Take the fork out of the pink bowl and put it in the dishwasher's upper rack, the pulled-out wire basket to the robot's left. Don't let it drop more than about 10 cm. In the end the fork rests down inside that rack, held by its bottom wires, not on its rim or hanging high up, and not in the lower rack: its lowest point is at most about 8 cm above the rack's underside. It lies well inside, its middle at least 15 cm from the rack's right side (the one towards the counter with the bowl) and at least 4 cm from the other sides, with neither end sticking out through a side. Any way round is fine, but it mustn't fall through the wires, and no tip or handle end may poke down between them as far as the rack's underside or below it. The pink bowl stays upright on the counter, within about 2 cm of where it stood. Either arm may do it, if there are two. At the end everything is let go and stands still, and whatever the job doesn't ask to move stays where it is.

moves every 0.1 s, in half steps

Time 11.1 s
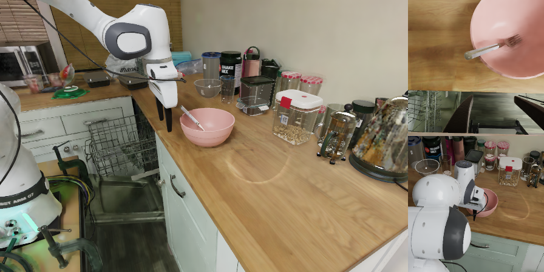C528 R461579420501600504544503410084e368461362

R503476500500510500467
R506450501498520501467
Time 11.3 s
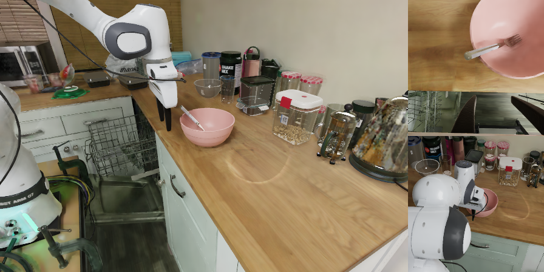C528 R461579420501600504542503410063e368461362

R515418504496540508480
R526388506492554516500
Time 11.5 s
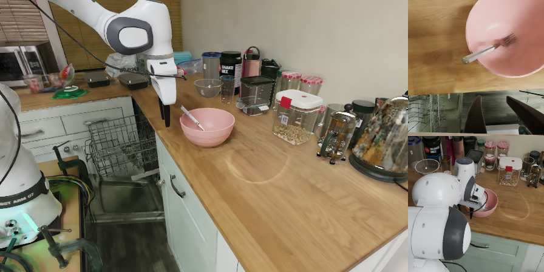C528 R462575420499600503533503406051e368461362

R544382510492564523500
R558388515493570527500
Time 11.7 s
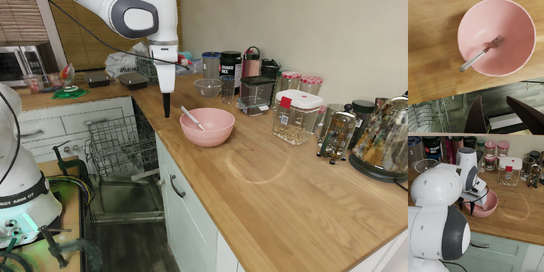C528 R464566420494600501517502402051e369461363

R575416525496572532500
R588442533500574537500
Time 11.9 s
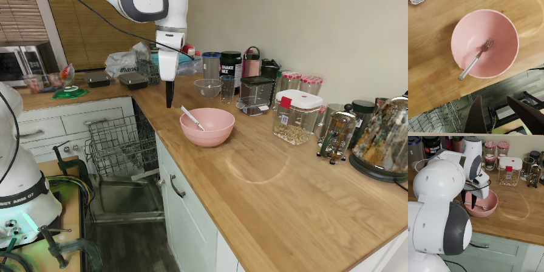C528 R468558420488599502499502400051e374461365

R601470538504572539500
R611488541507572541500
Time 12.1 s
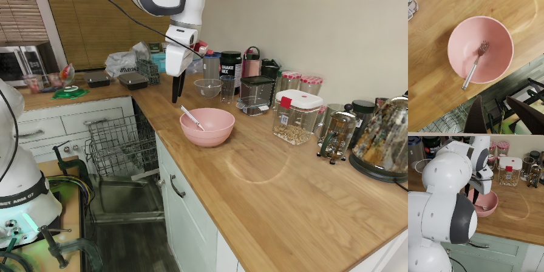C528 R474556423480598506480502402051e383462368

R612512540509568540500
R610528540510564537500
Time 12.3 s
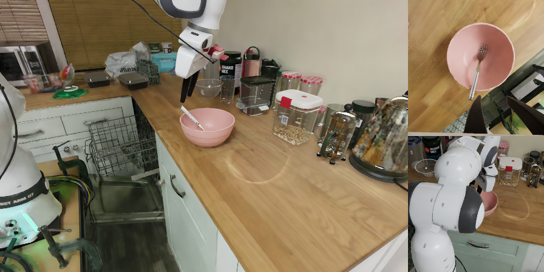C528 R482557425473595513463502407051e393464371

R588536533508550529500
R567538528508538521500
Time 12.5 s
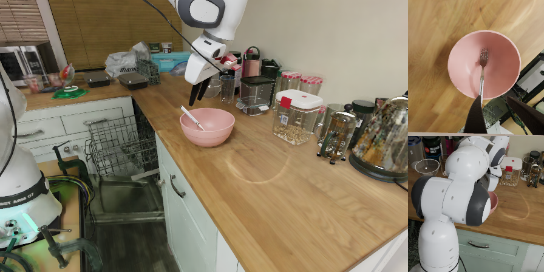C528 R489562426469593518451501413051e402468373

R538520522505522514500
R519500516503512508500
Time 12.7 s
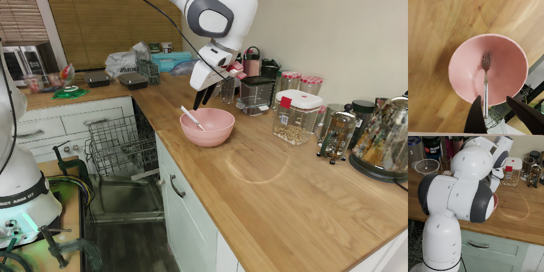C528 R492565427467592521447500415051e406470374

R508484511502506503500
R503476510
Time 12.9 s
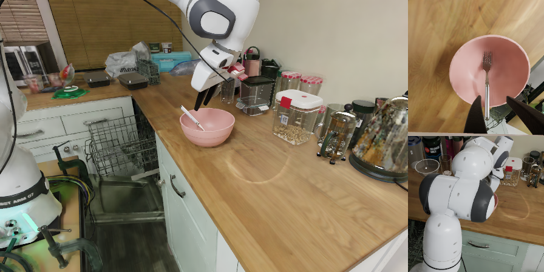C528 R492566428467592521446500416051e407470374

R501478509
R499480508
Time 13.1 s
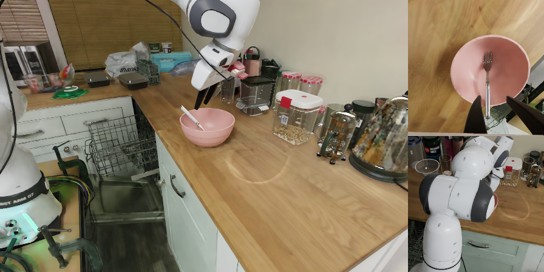C528 R492565428466592522446500416051e407470374

R499484506
R500490503
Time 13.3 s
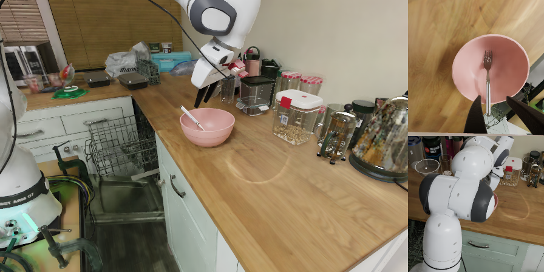C528 R492563429466591522445500416051e407470374

R498496501
hold
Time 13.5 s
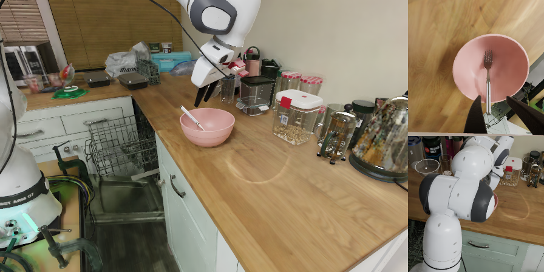C528 R492563429466591522445500417051e407470374

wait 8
R488526504
R477550509
R469572515
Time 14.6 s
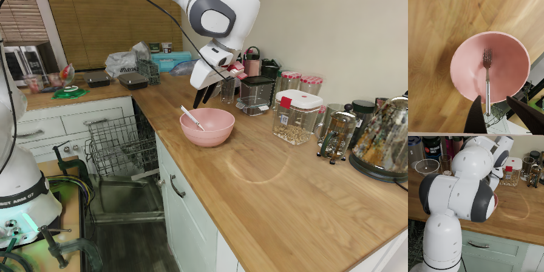C528 R491566429465591522445499417051e407470374

R467586519
R469584522
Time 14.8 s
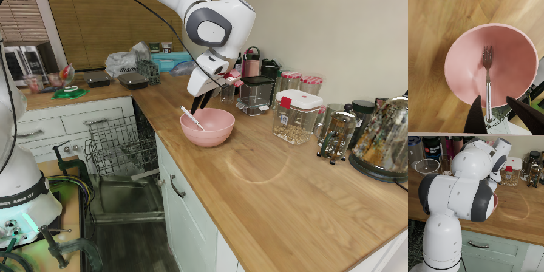C528 R488572430464591522444499417051e407470375

R472576523
R480562520
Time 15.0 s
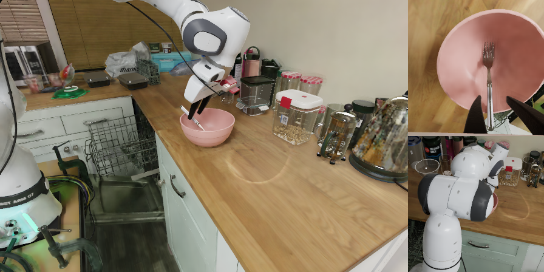C528 R486577431464591522444498417051e407470375

R486554518
R490540514
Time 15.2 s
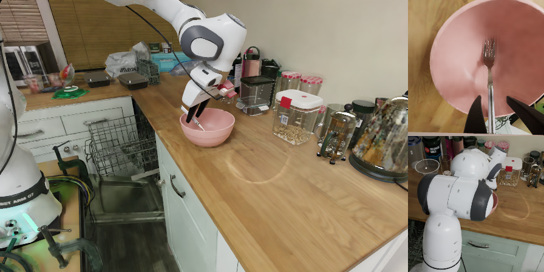C528 R484580432464591522444498417051e407470375

R497532512
R501522512502498496460
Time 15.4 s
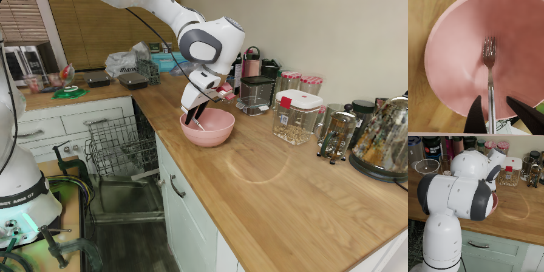C528 R483582432464591522444498418044e407470376

R503516510502498496460
R504512509502498496464
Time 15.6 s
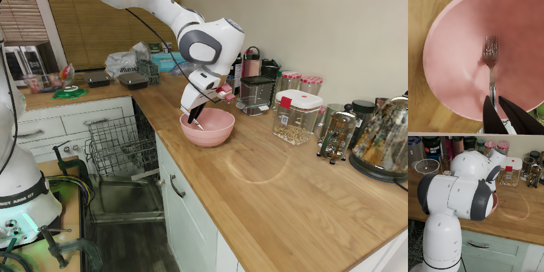C528 R483582432464591522443498418015e407470376

R504512509502498496483
R504512509502498496489
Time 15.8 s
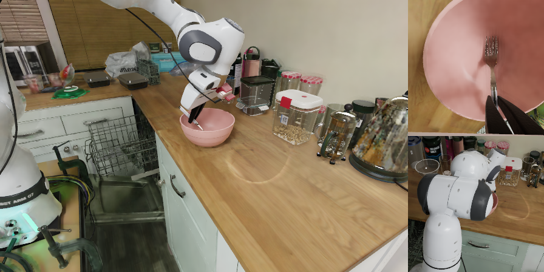C528 R483582432464591522443498418012e407470376

R506512508502498496489
R503512508502496496489
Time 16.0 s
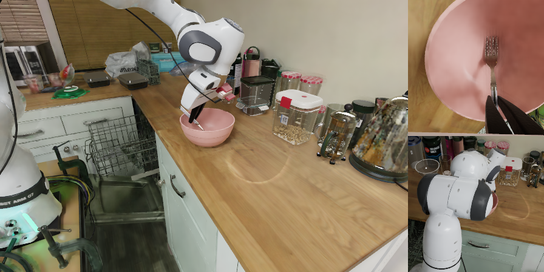C528 R484582433465591523443499418012e407470376

R502494506
R499476506
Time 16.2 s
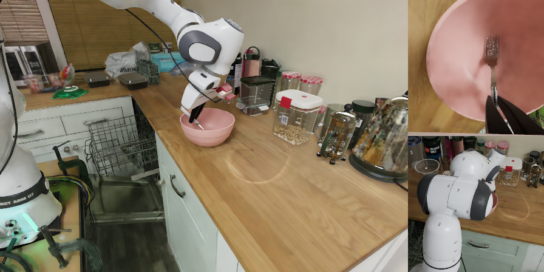C528 R484582433466591523444499417012e407470376

R492446506499498496490
R487418509495498493490
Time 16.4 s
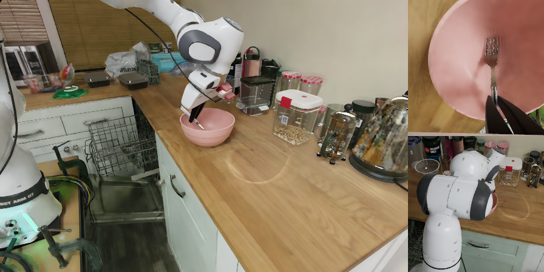C528 R484581434466591523444500417012e406470376

R462392522491494487490
R435374529487492482490
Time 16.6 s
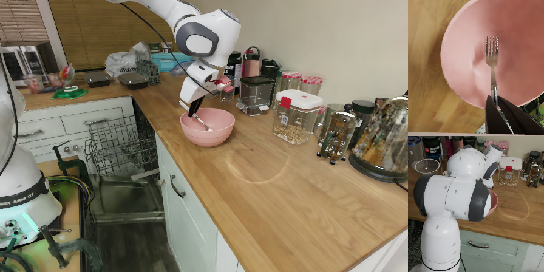C528 R483575437468592523446502416012e403468375

R401384541481484477490
R374404544477476472490
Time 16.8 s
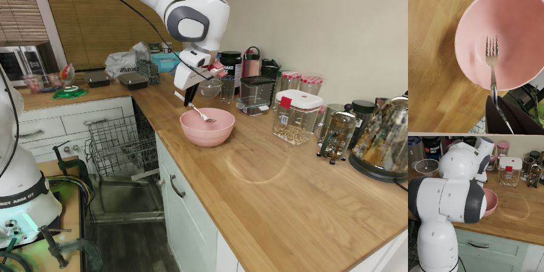C528 R477567443473594519450503414012e396466375

R366434539479474474490
R374456534481476474490
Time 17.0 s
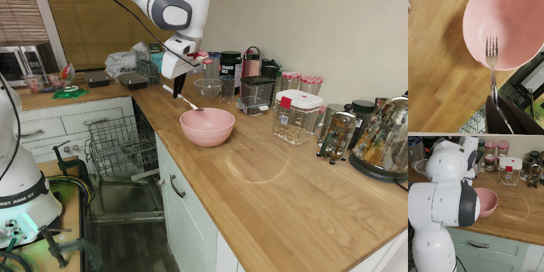C528 R466563449477596513457502410012e389463374

R402474518486484478490
R427484508489490481490
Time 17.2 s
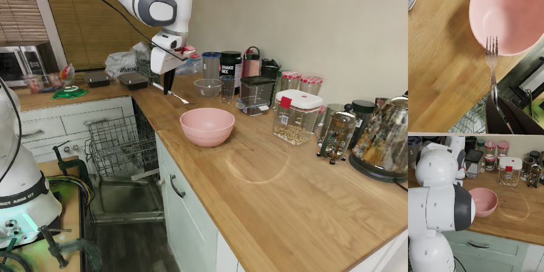C528 R458561453480598510462502407012e383462373

R461488491491496487490
R486488480492500489490
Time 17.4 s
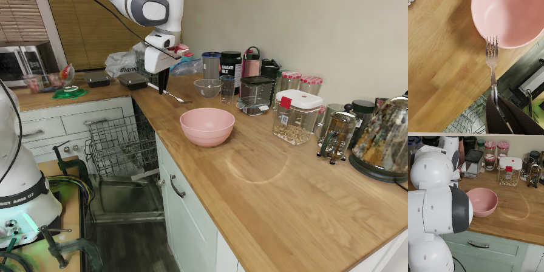C528 R454561454482598509464501407012e381462372

R503488476493502493490
R507486475493504493490
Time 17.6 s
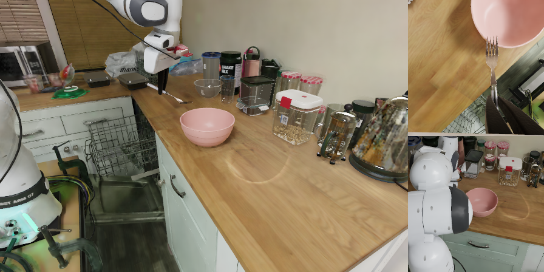C528 R454562454482598508464501407012e380462372

R506486478493504493490
R506484478493504493490
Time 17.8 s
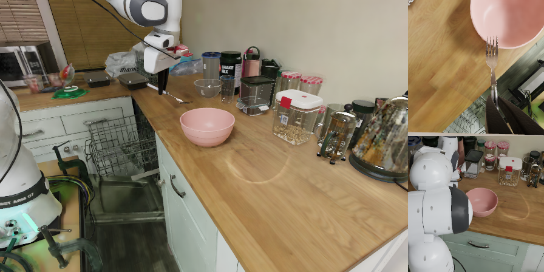C528 R454562453483598507464501407012e380462372

R503484480495502493490
R500486486
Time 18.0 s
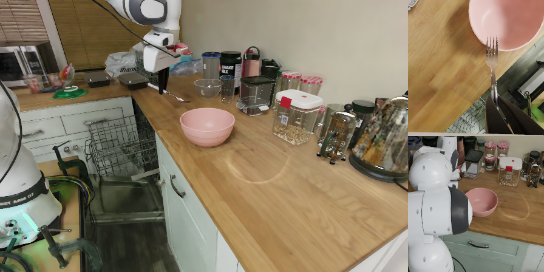C528 R455561452485599506463500407012e379461371

R496490488
R496496491
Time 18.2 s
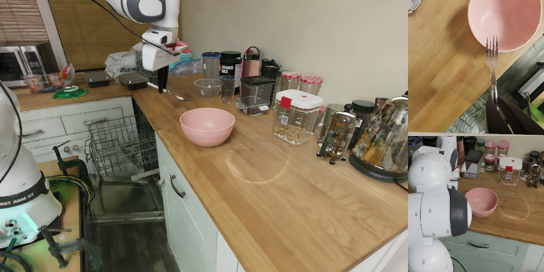C528 R455559452486599506463501407012e378461371

R497502495
R498504497
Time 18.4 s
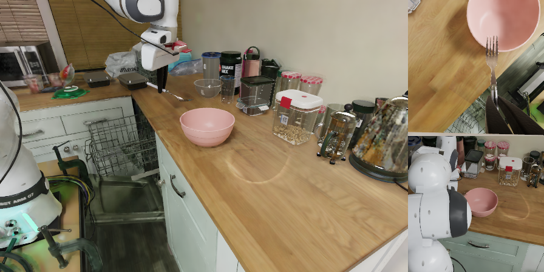C528 R454559451486599506463500407012e377461370

hold
hold
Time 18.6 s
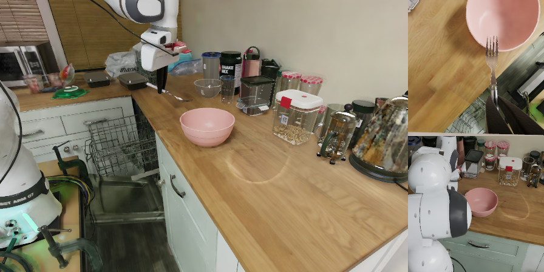C528 R454560451486599506463500407012e377461370

hold
R502500503
R502500503
R502500503
R502500503
R502500503
R478500521500496500490
R454500535499490498490
R414502559497480492490
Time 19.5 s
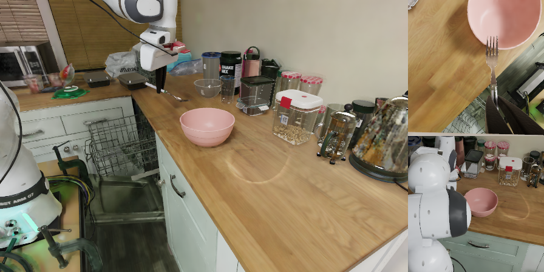C528 R451560453486599505465500406012e377461371

R383502574496474488490
R355506582496464481490
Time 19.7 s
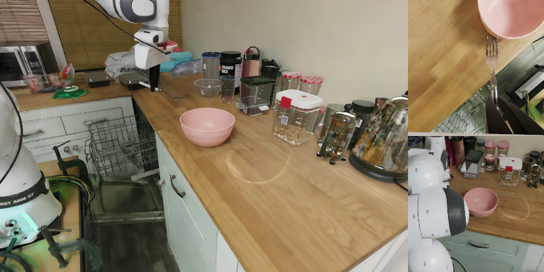C528 R443560459487599502473499404012e375461371

R341508584497456475490
R337512582501450470490
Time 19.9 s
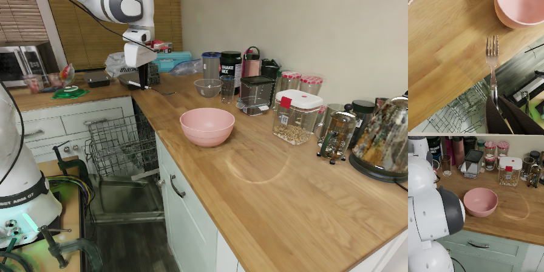C528 R431561466492600499485498401012e372461371

R339516578501446467490
R345524579504444468490
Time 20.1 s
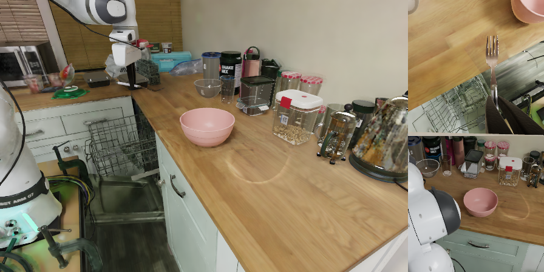C528 R418562473499600498499498400012e369461371

R349530581507442468490
R354540588509442474490
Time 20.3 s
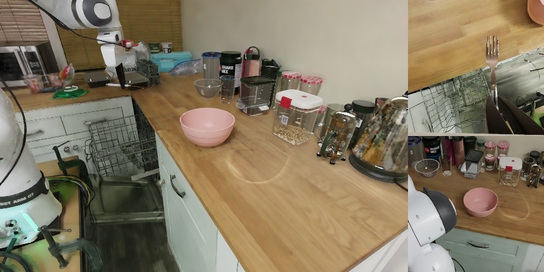C528 R406564479507600499515498401012e367461371

R358548594510442476490
R366568601510444486490
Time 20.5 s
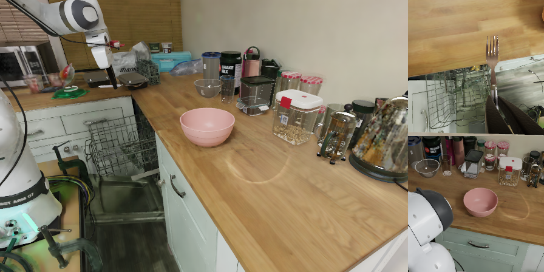C528 R395566485515599503529498404012e366461372

R369588609507446495490
R383620608504452502490
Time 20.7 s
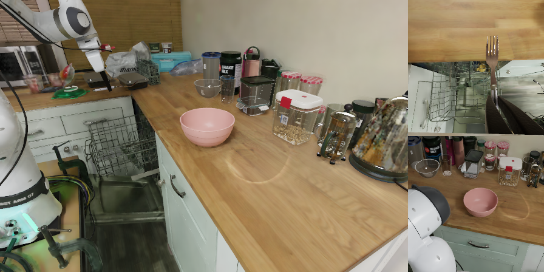C528 R387572491519598506543498410012e368462376

R393642608502458506490
R409662600501472512490
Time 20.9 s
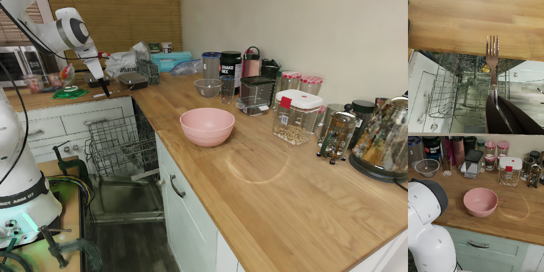C528 R380581496520598508552497415012e375464385

R421676589500482514490
R440672570500492514490
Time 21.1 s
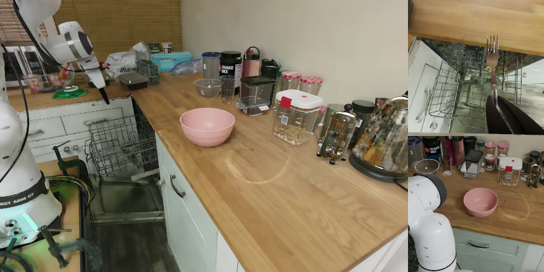C528 R376593501518598509556497417012e383468395

R456662556501498512490
R469632542501500509490
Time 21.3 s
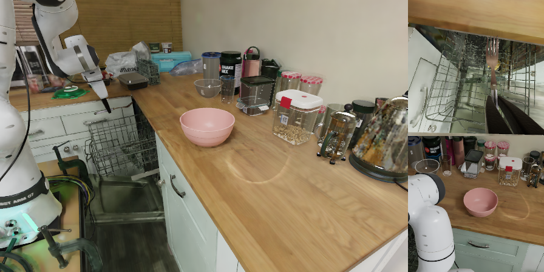C528 R374605503516598508557498418012e389474404

R474602533502500506490
R477560526
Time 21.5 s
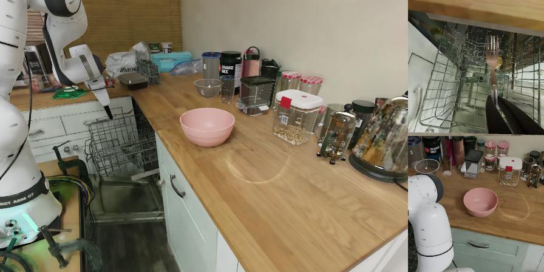C528 R374613504515599507556498418012e391478409

R479528522
R480506520
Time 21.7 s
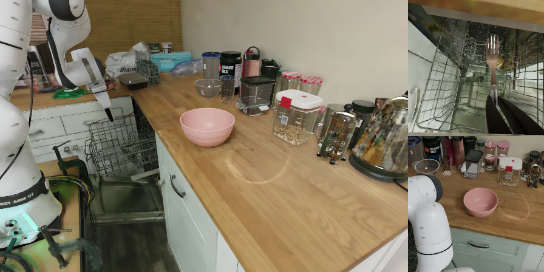C528 R374616505515599507557498418012e392480411

R481498518505500504490
R482500516
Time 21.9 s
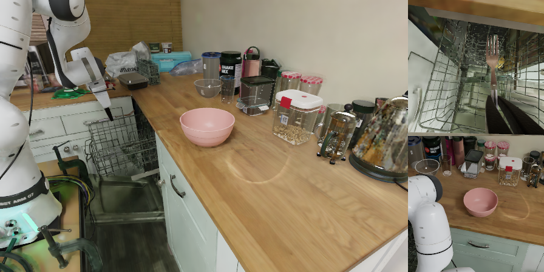C528 R373615506515599508557499418012e392480411

R484502509
R489504505
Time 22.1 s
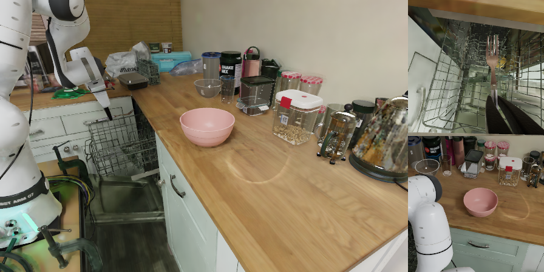C528 R372615507514599509557500418012e392480411

R494506502
R498506501
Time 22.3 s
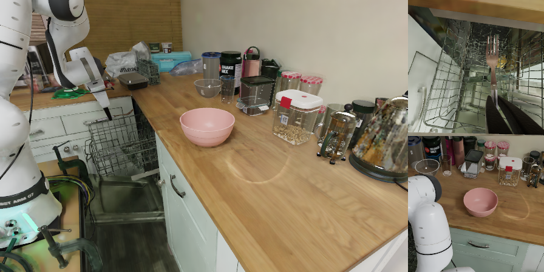C528 R371615507514599510557500418012e391480411

R500506500
hold
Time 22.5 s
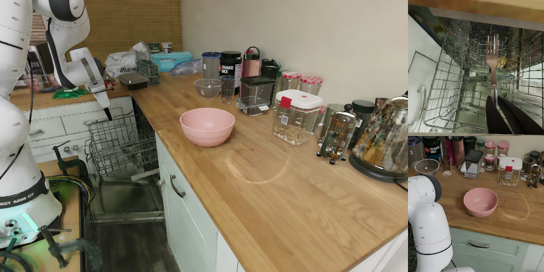C528 R371615507514599509556500417012e391480412

hold
hold
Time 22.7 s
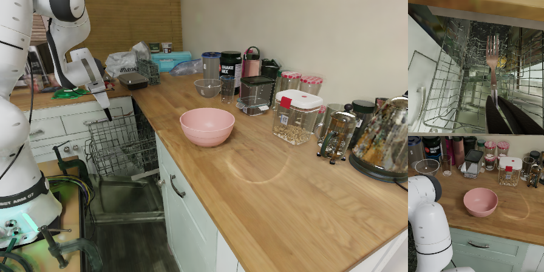C528 R371616507513599509556500417012e392480412

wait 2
R502522499
R504544495
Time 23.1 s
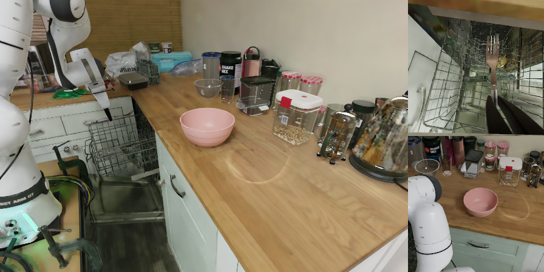C528 R372616507514599510557500418012e392481412

R503582493
R501610492
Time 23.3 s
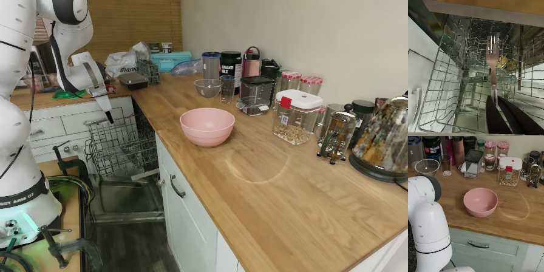C528 R373622507514599510557500418012e393483415

R497634492
R495646496
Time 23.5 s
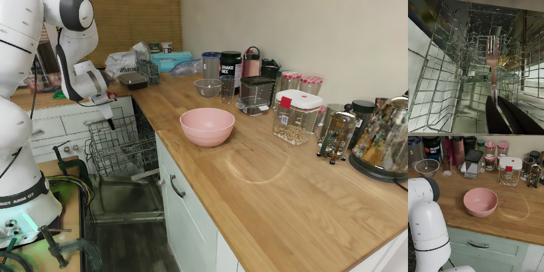C528 R373631505514599510557500418012e393488419

R497646502
R496642508
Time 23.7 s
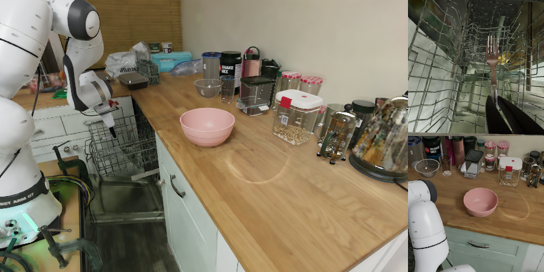C528 R373643504513599509557500418012e394494425

R497626510
R498612511
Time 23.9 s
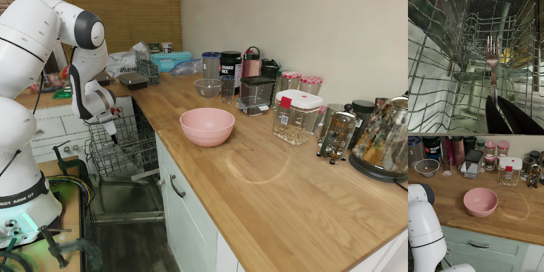C528 R372653504513599509557500418012e394501430

R498590511
R499574513e470552537
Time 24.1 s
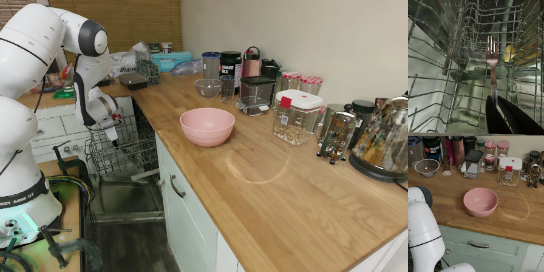C528 R372660504513599508557500418012e393507433

R501552512e468536528
R500536510
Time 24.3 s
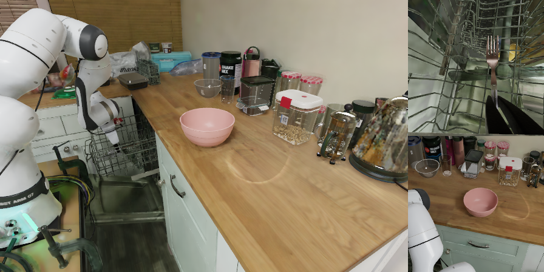C528 R373665505513599509557500418012e391510435

R497516507
R497504507
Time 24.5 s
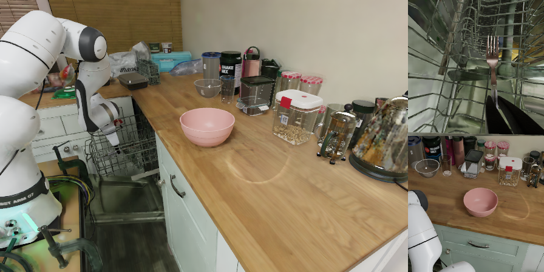C528 R372667505513599509558500418012e390511436

R501496504
R501494502
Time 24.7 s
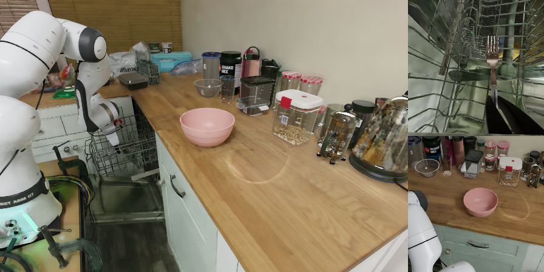C528 R372667506514599510558500418012e390512436

R502494499
R502496499
R500496497
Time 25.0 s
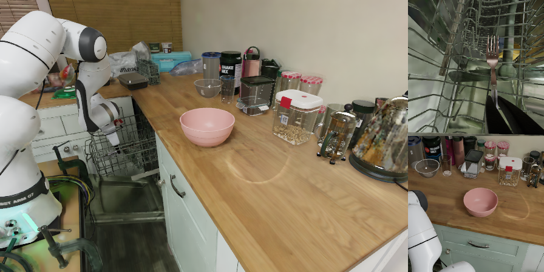C528 R372667506513599510557500418012e390512436

R500496497
R499494498
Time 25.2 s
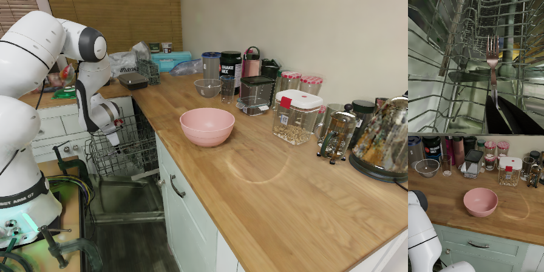C528 R372667506513599510557500418012e390512436

R499494498
R499494498
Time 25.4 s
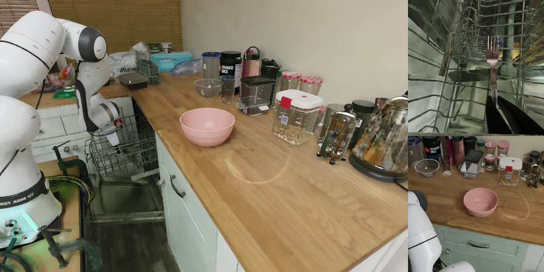C528 R372667506513599509556500417012e389512436

R500494497
R503494498
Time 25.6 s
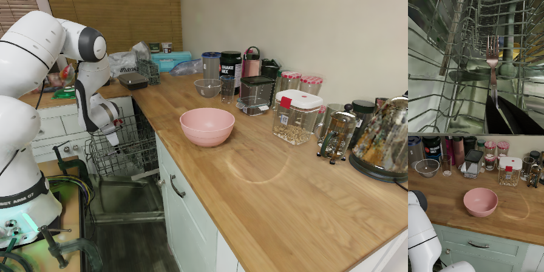C528 R372667506513599509556500417012e389512436

R503494498500498497516
R503494498500498497516
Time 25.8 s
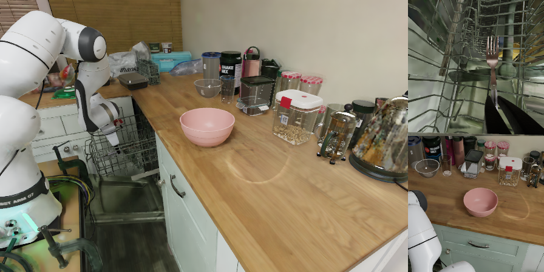C528 R372667506513599509556500417019e389512436

R503494498499498498512
R500496497
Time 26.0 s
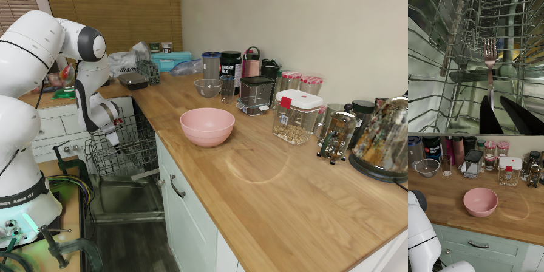C528 R372667506514599510557500418026e389511436

R501498494
R503500493
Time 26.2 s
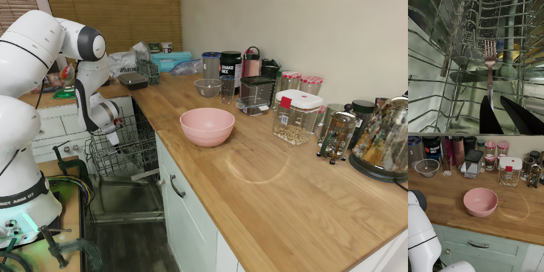C528 R372666506514599510557500418026e389511436

R501502492
R499484491
R497466490
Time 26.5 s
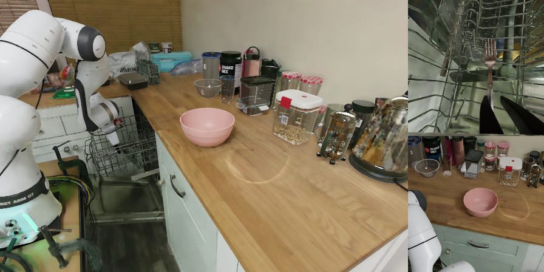C528 R372666506514599510557500418026e389511436

R493432487
R491406487
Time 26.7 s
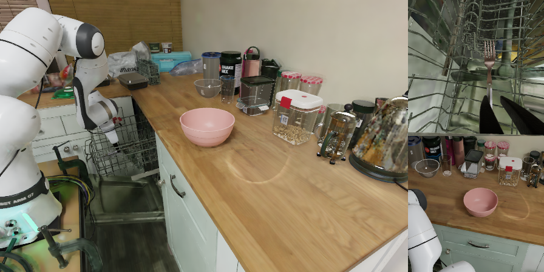C528 R371662506514599510557500418026e388508435

R490372485e493398441
R493350483e492386427
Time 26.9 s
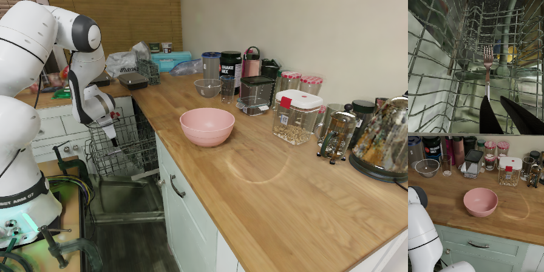C528 R370654506513599509557500418026e388501431

R496340481500500500540
R498336480499500498540
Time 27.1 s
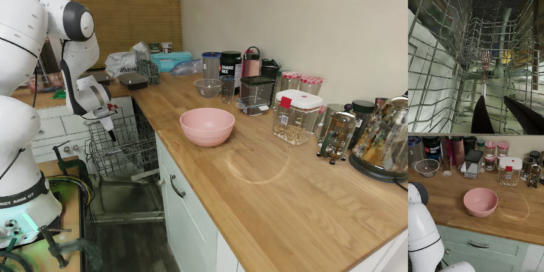C528 R369642506514599510557500418049e387493426

R502352482500500500540
R504370485500500500525
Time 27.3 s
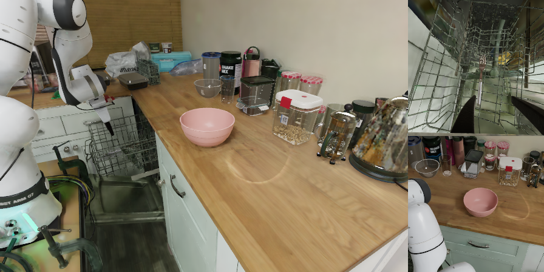C528 R369631505514599509557500418076e386486420

R506400488500500500512
R504424492
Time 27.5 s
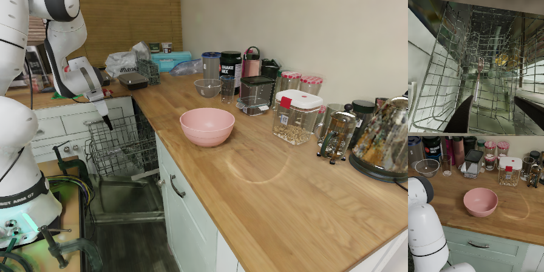C528 R369623504514598510557500418083e386481415

R502456496
R503478500
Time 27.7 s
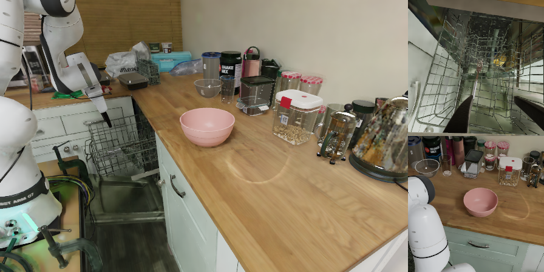C528 R369619503515598509557499418083e385479412

R502492503
R502498506
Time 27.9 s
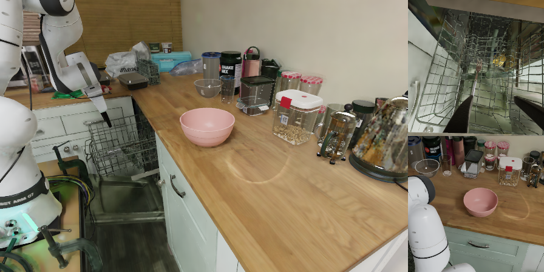C528 R369619503515598509557499418083e385479412

R501498509
R500496510
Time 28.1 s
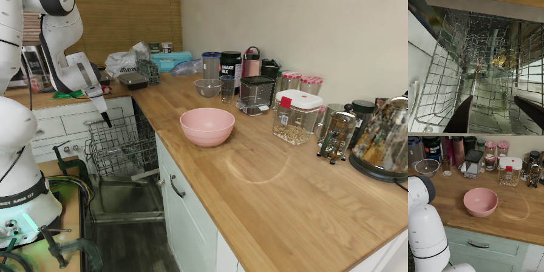C528 R369619502515599509557499418083e385479412

R500496510
R500496510
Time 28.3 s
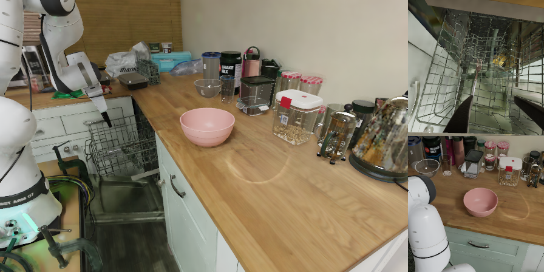C528 R370619503514599509557499418083e386479412

R500498510
R499498508
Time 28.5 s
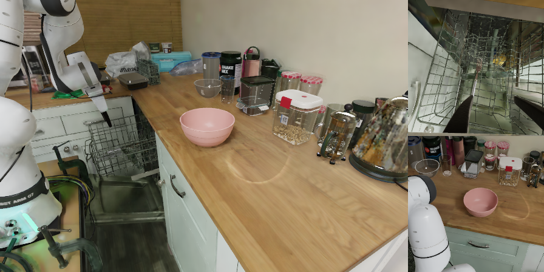C528 R370619503514599509557500418083e386479411

R499500508
R499502506
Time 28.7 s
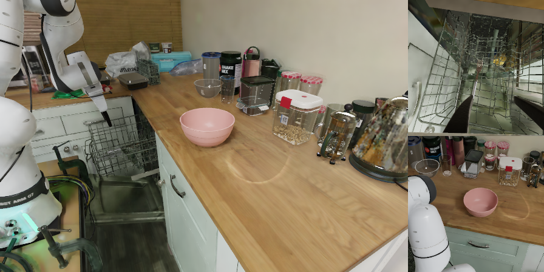C528 R370618503514599510557500418083e386479411

R498502504
R500504503
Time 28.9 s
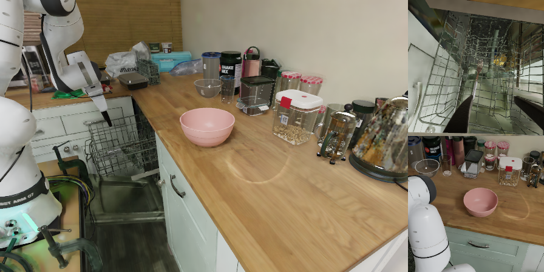C528 R370618504514599510557500418083e386479412

R498504501
R498504501
R498504501
R498504501
R498504501
R497504502
R497504502
R498504501
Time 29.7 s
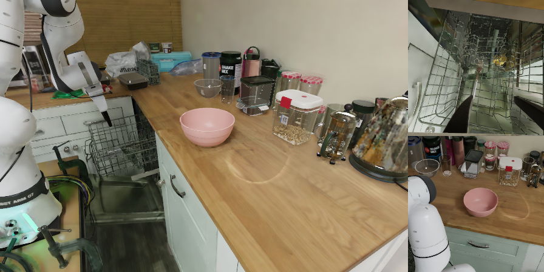C528 R370619504514599509557500418083e386479412

hold
hold
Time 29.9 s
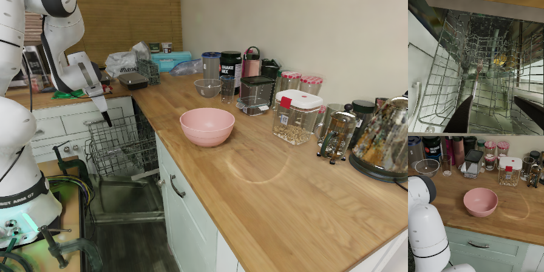C528 R369619504514599509557500418083e386479412

hold
hold
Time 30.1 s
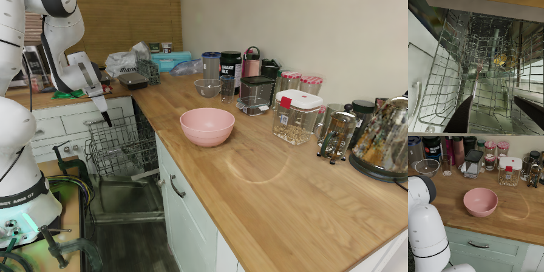C528 R369619504514599509557500418083e386479412

hold
hold
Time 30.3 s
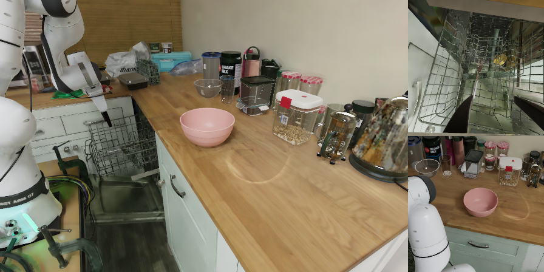C528 R369619504514599509557500418083e386479412

hold
hold
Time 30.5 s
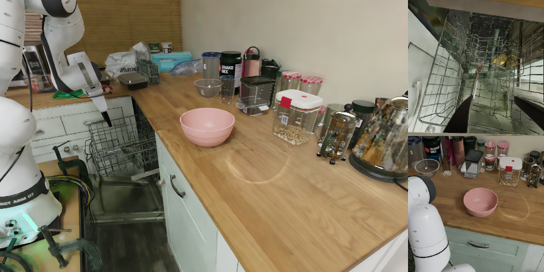C528 R369619504514599509557500418083e386479412

hold
hold
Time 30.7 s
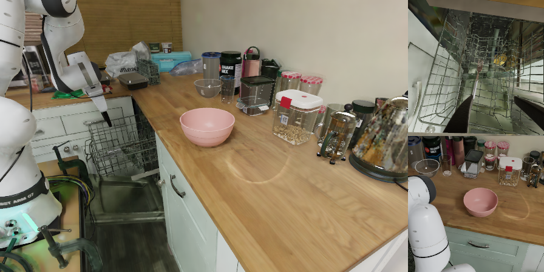C528 R369619504514599509557500418083e386479412

hold
hold
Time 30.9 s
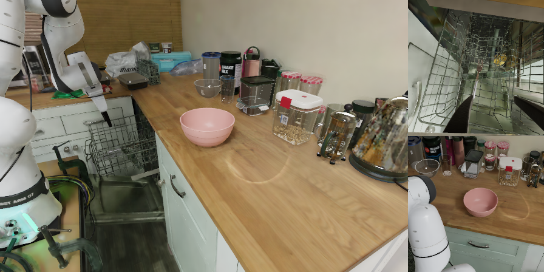C528 R369619504514599509557500418083e386479412

hold
hold
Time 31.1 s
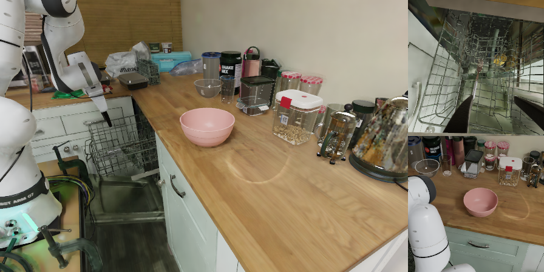C528 R369619504514599509557500418083e386479412

done
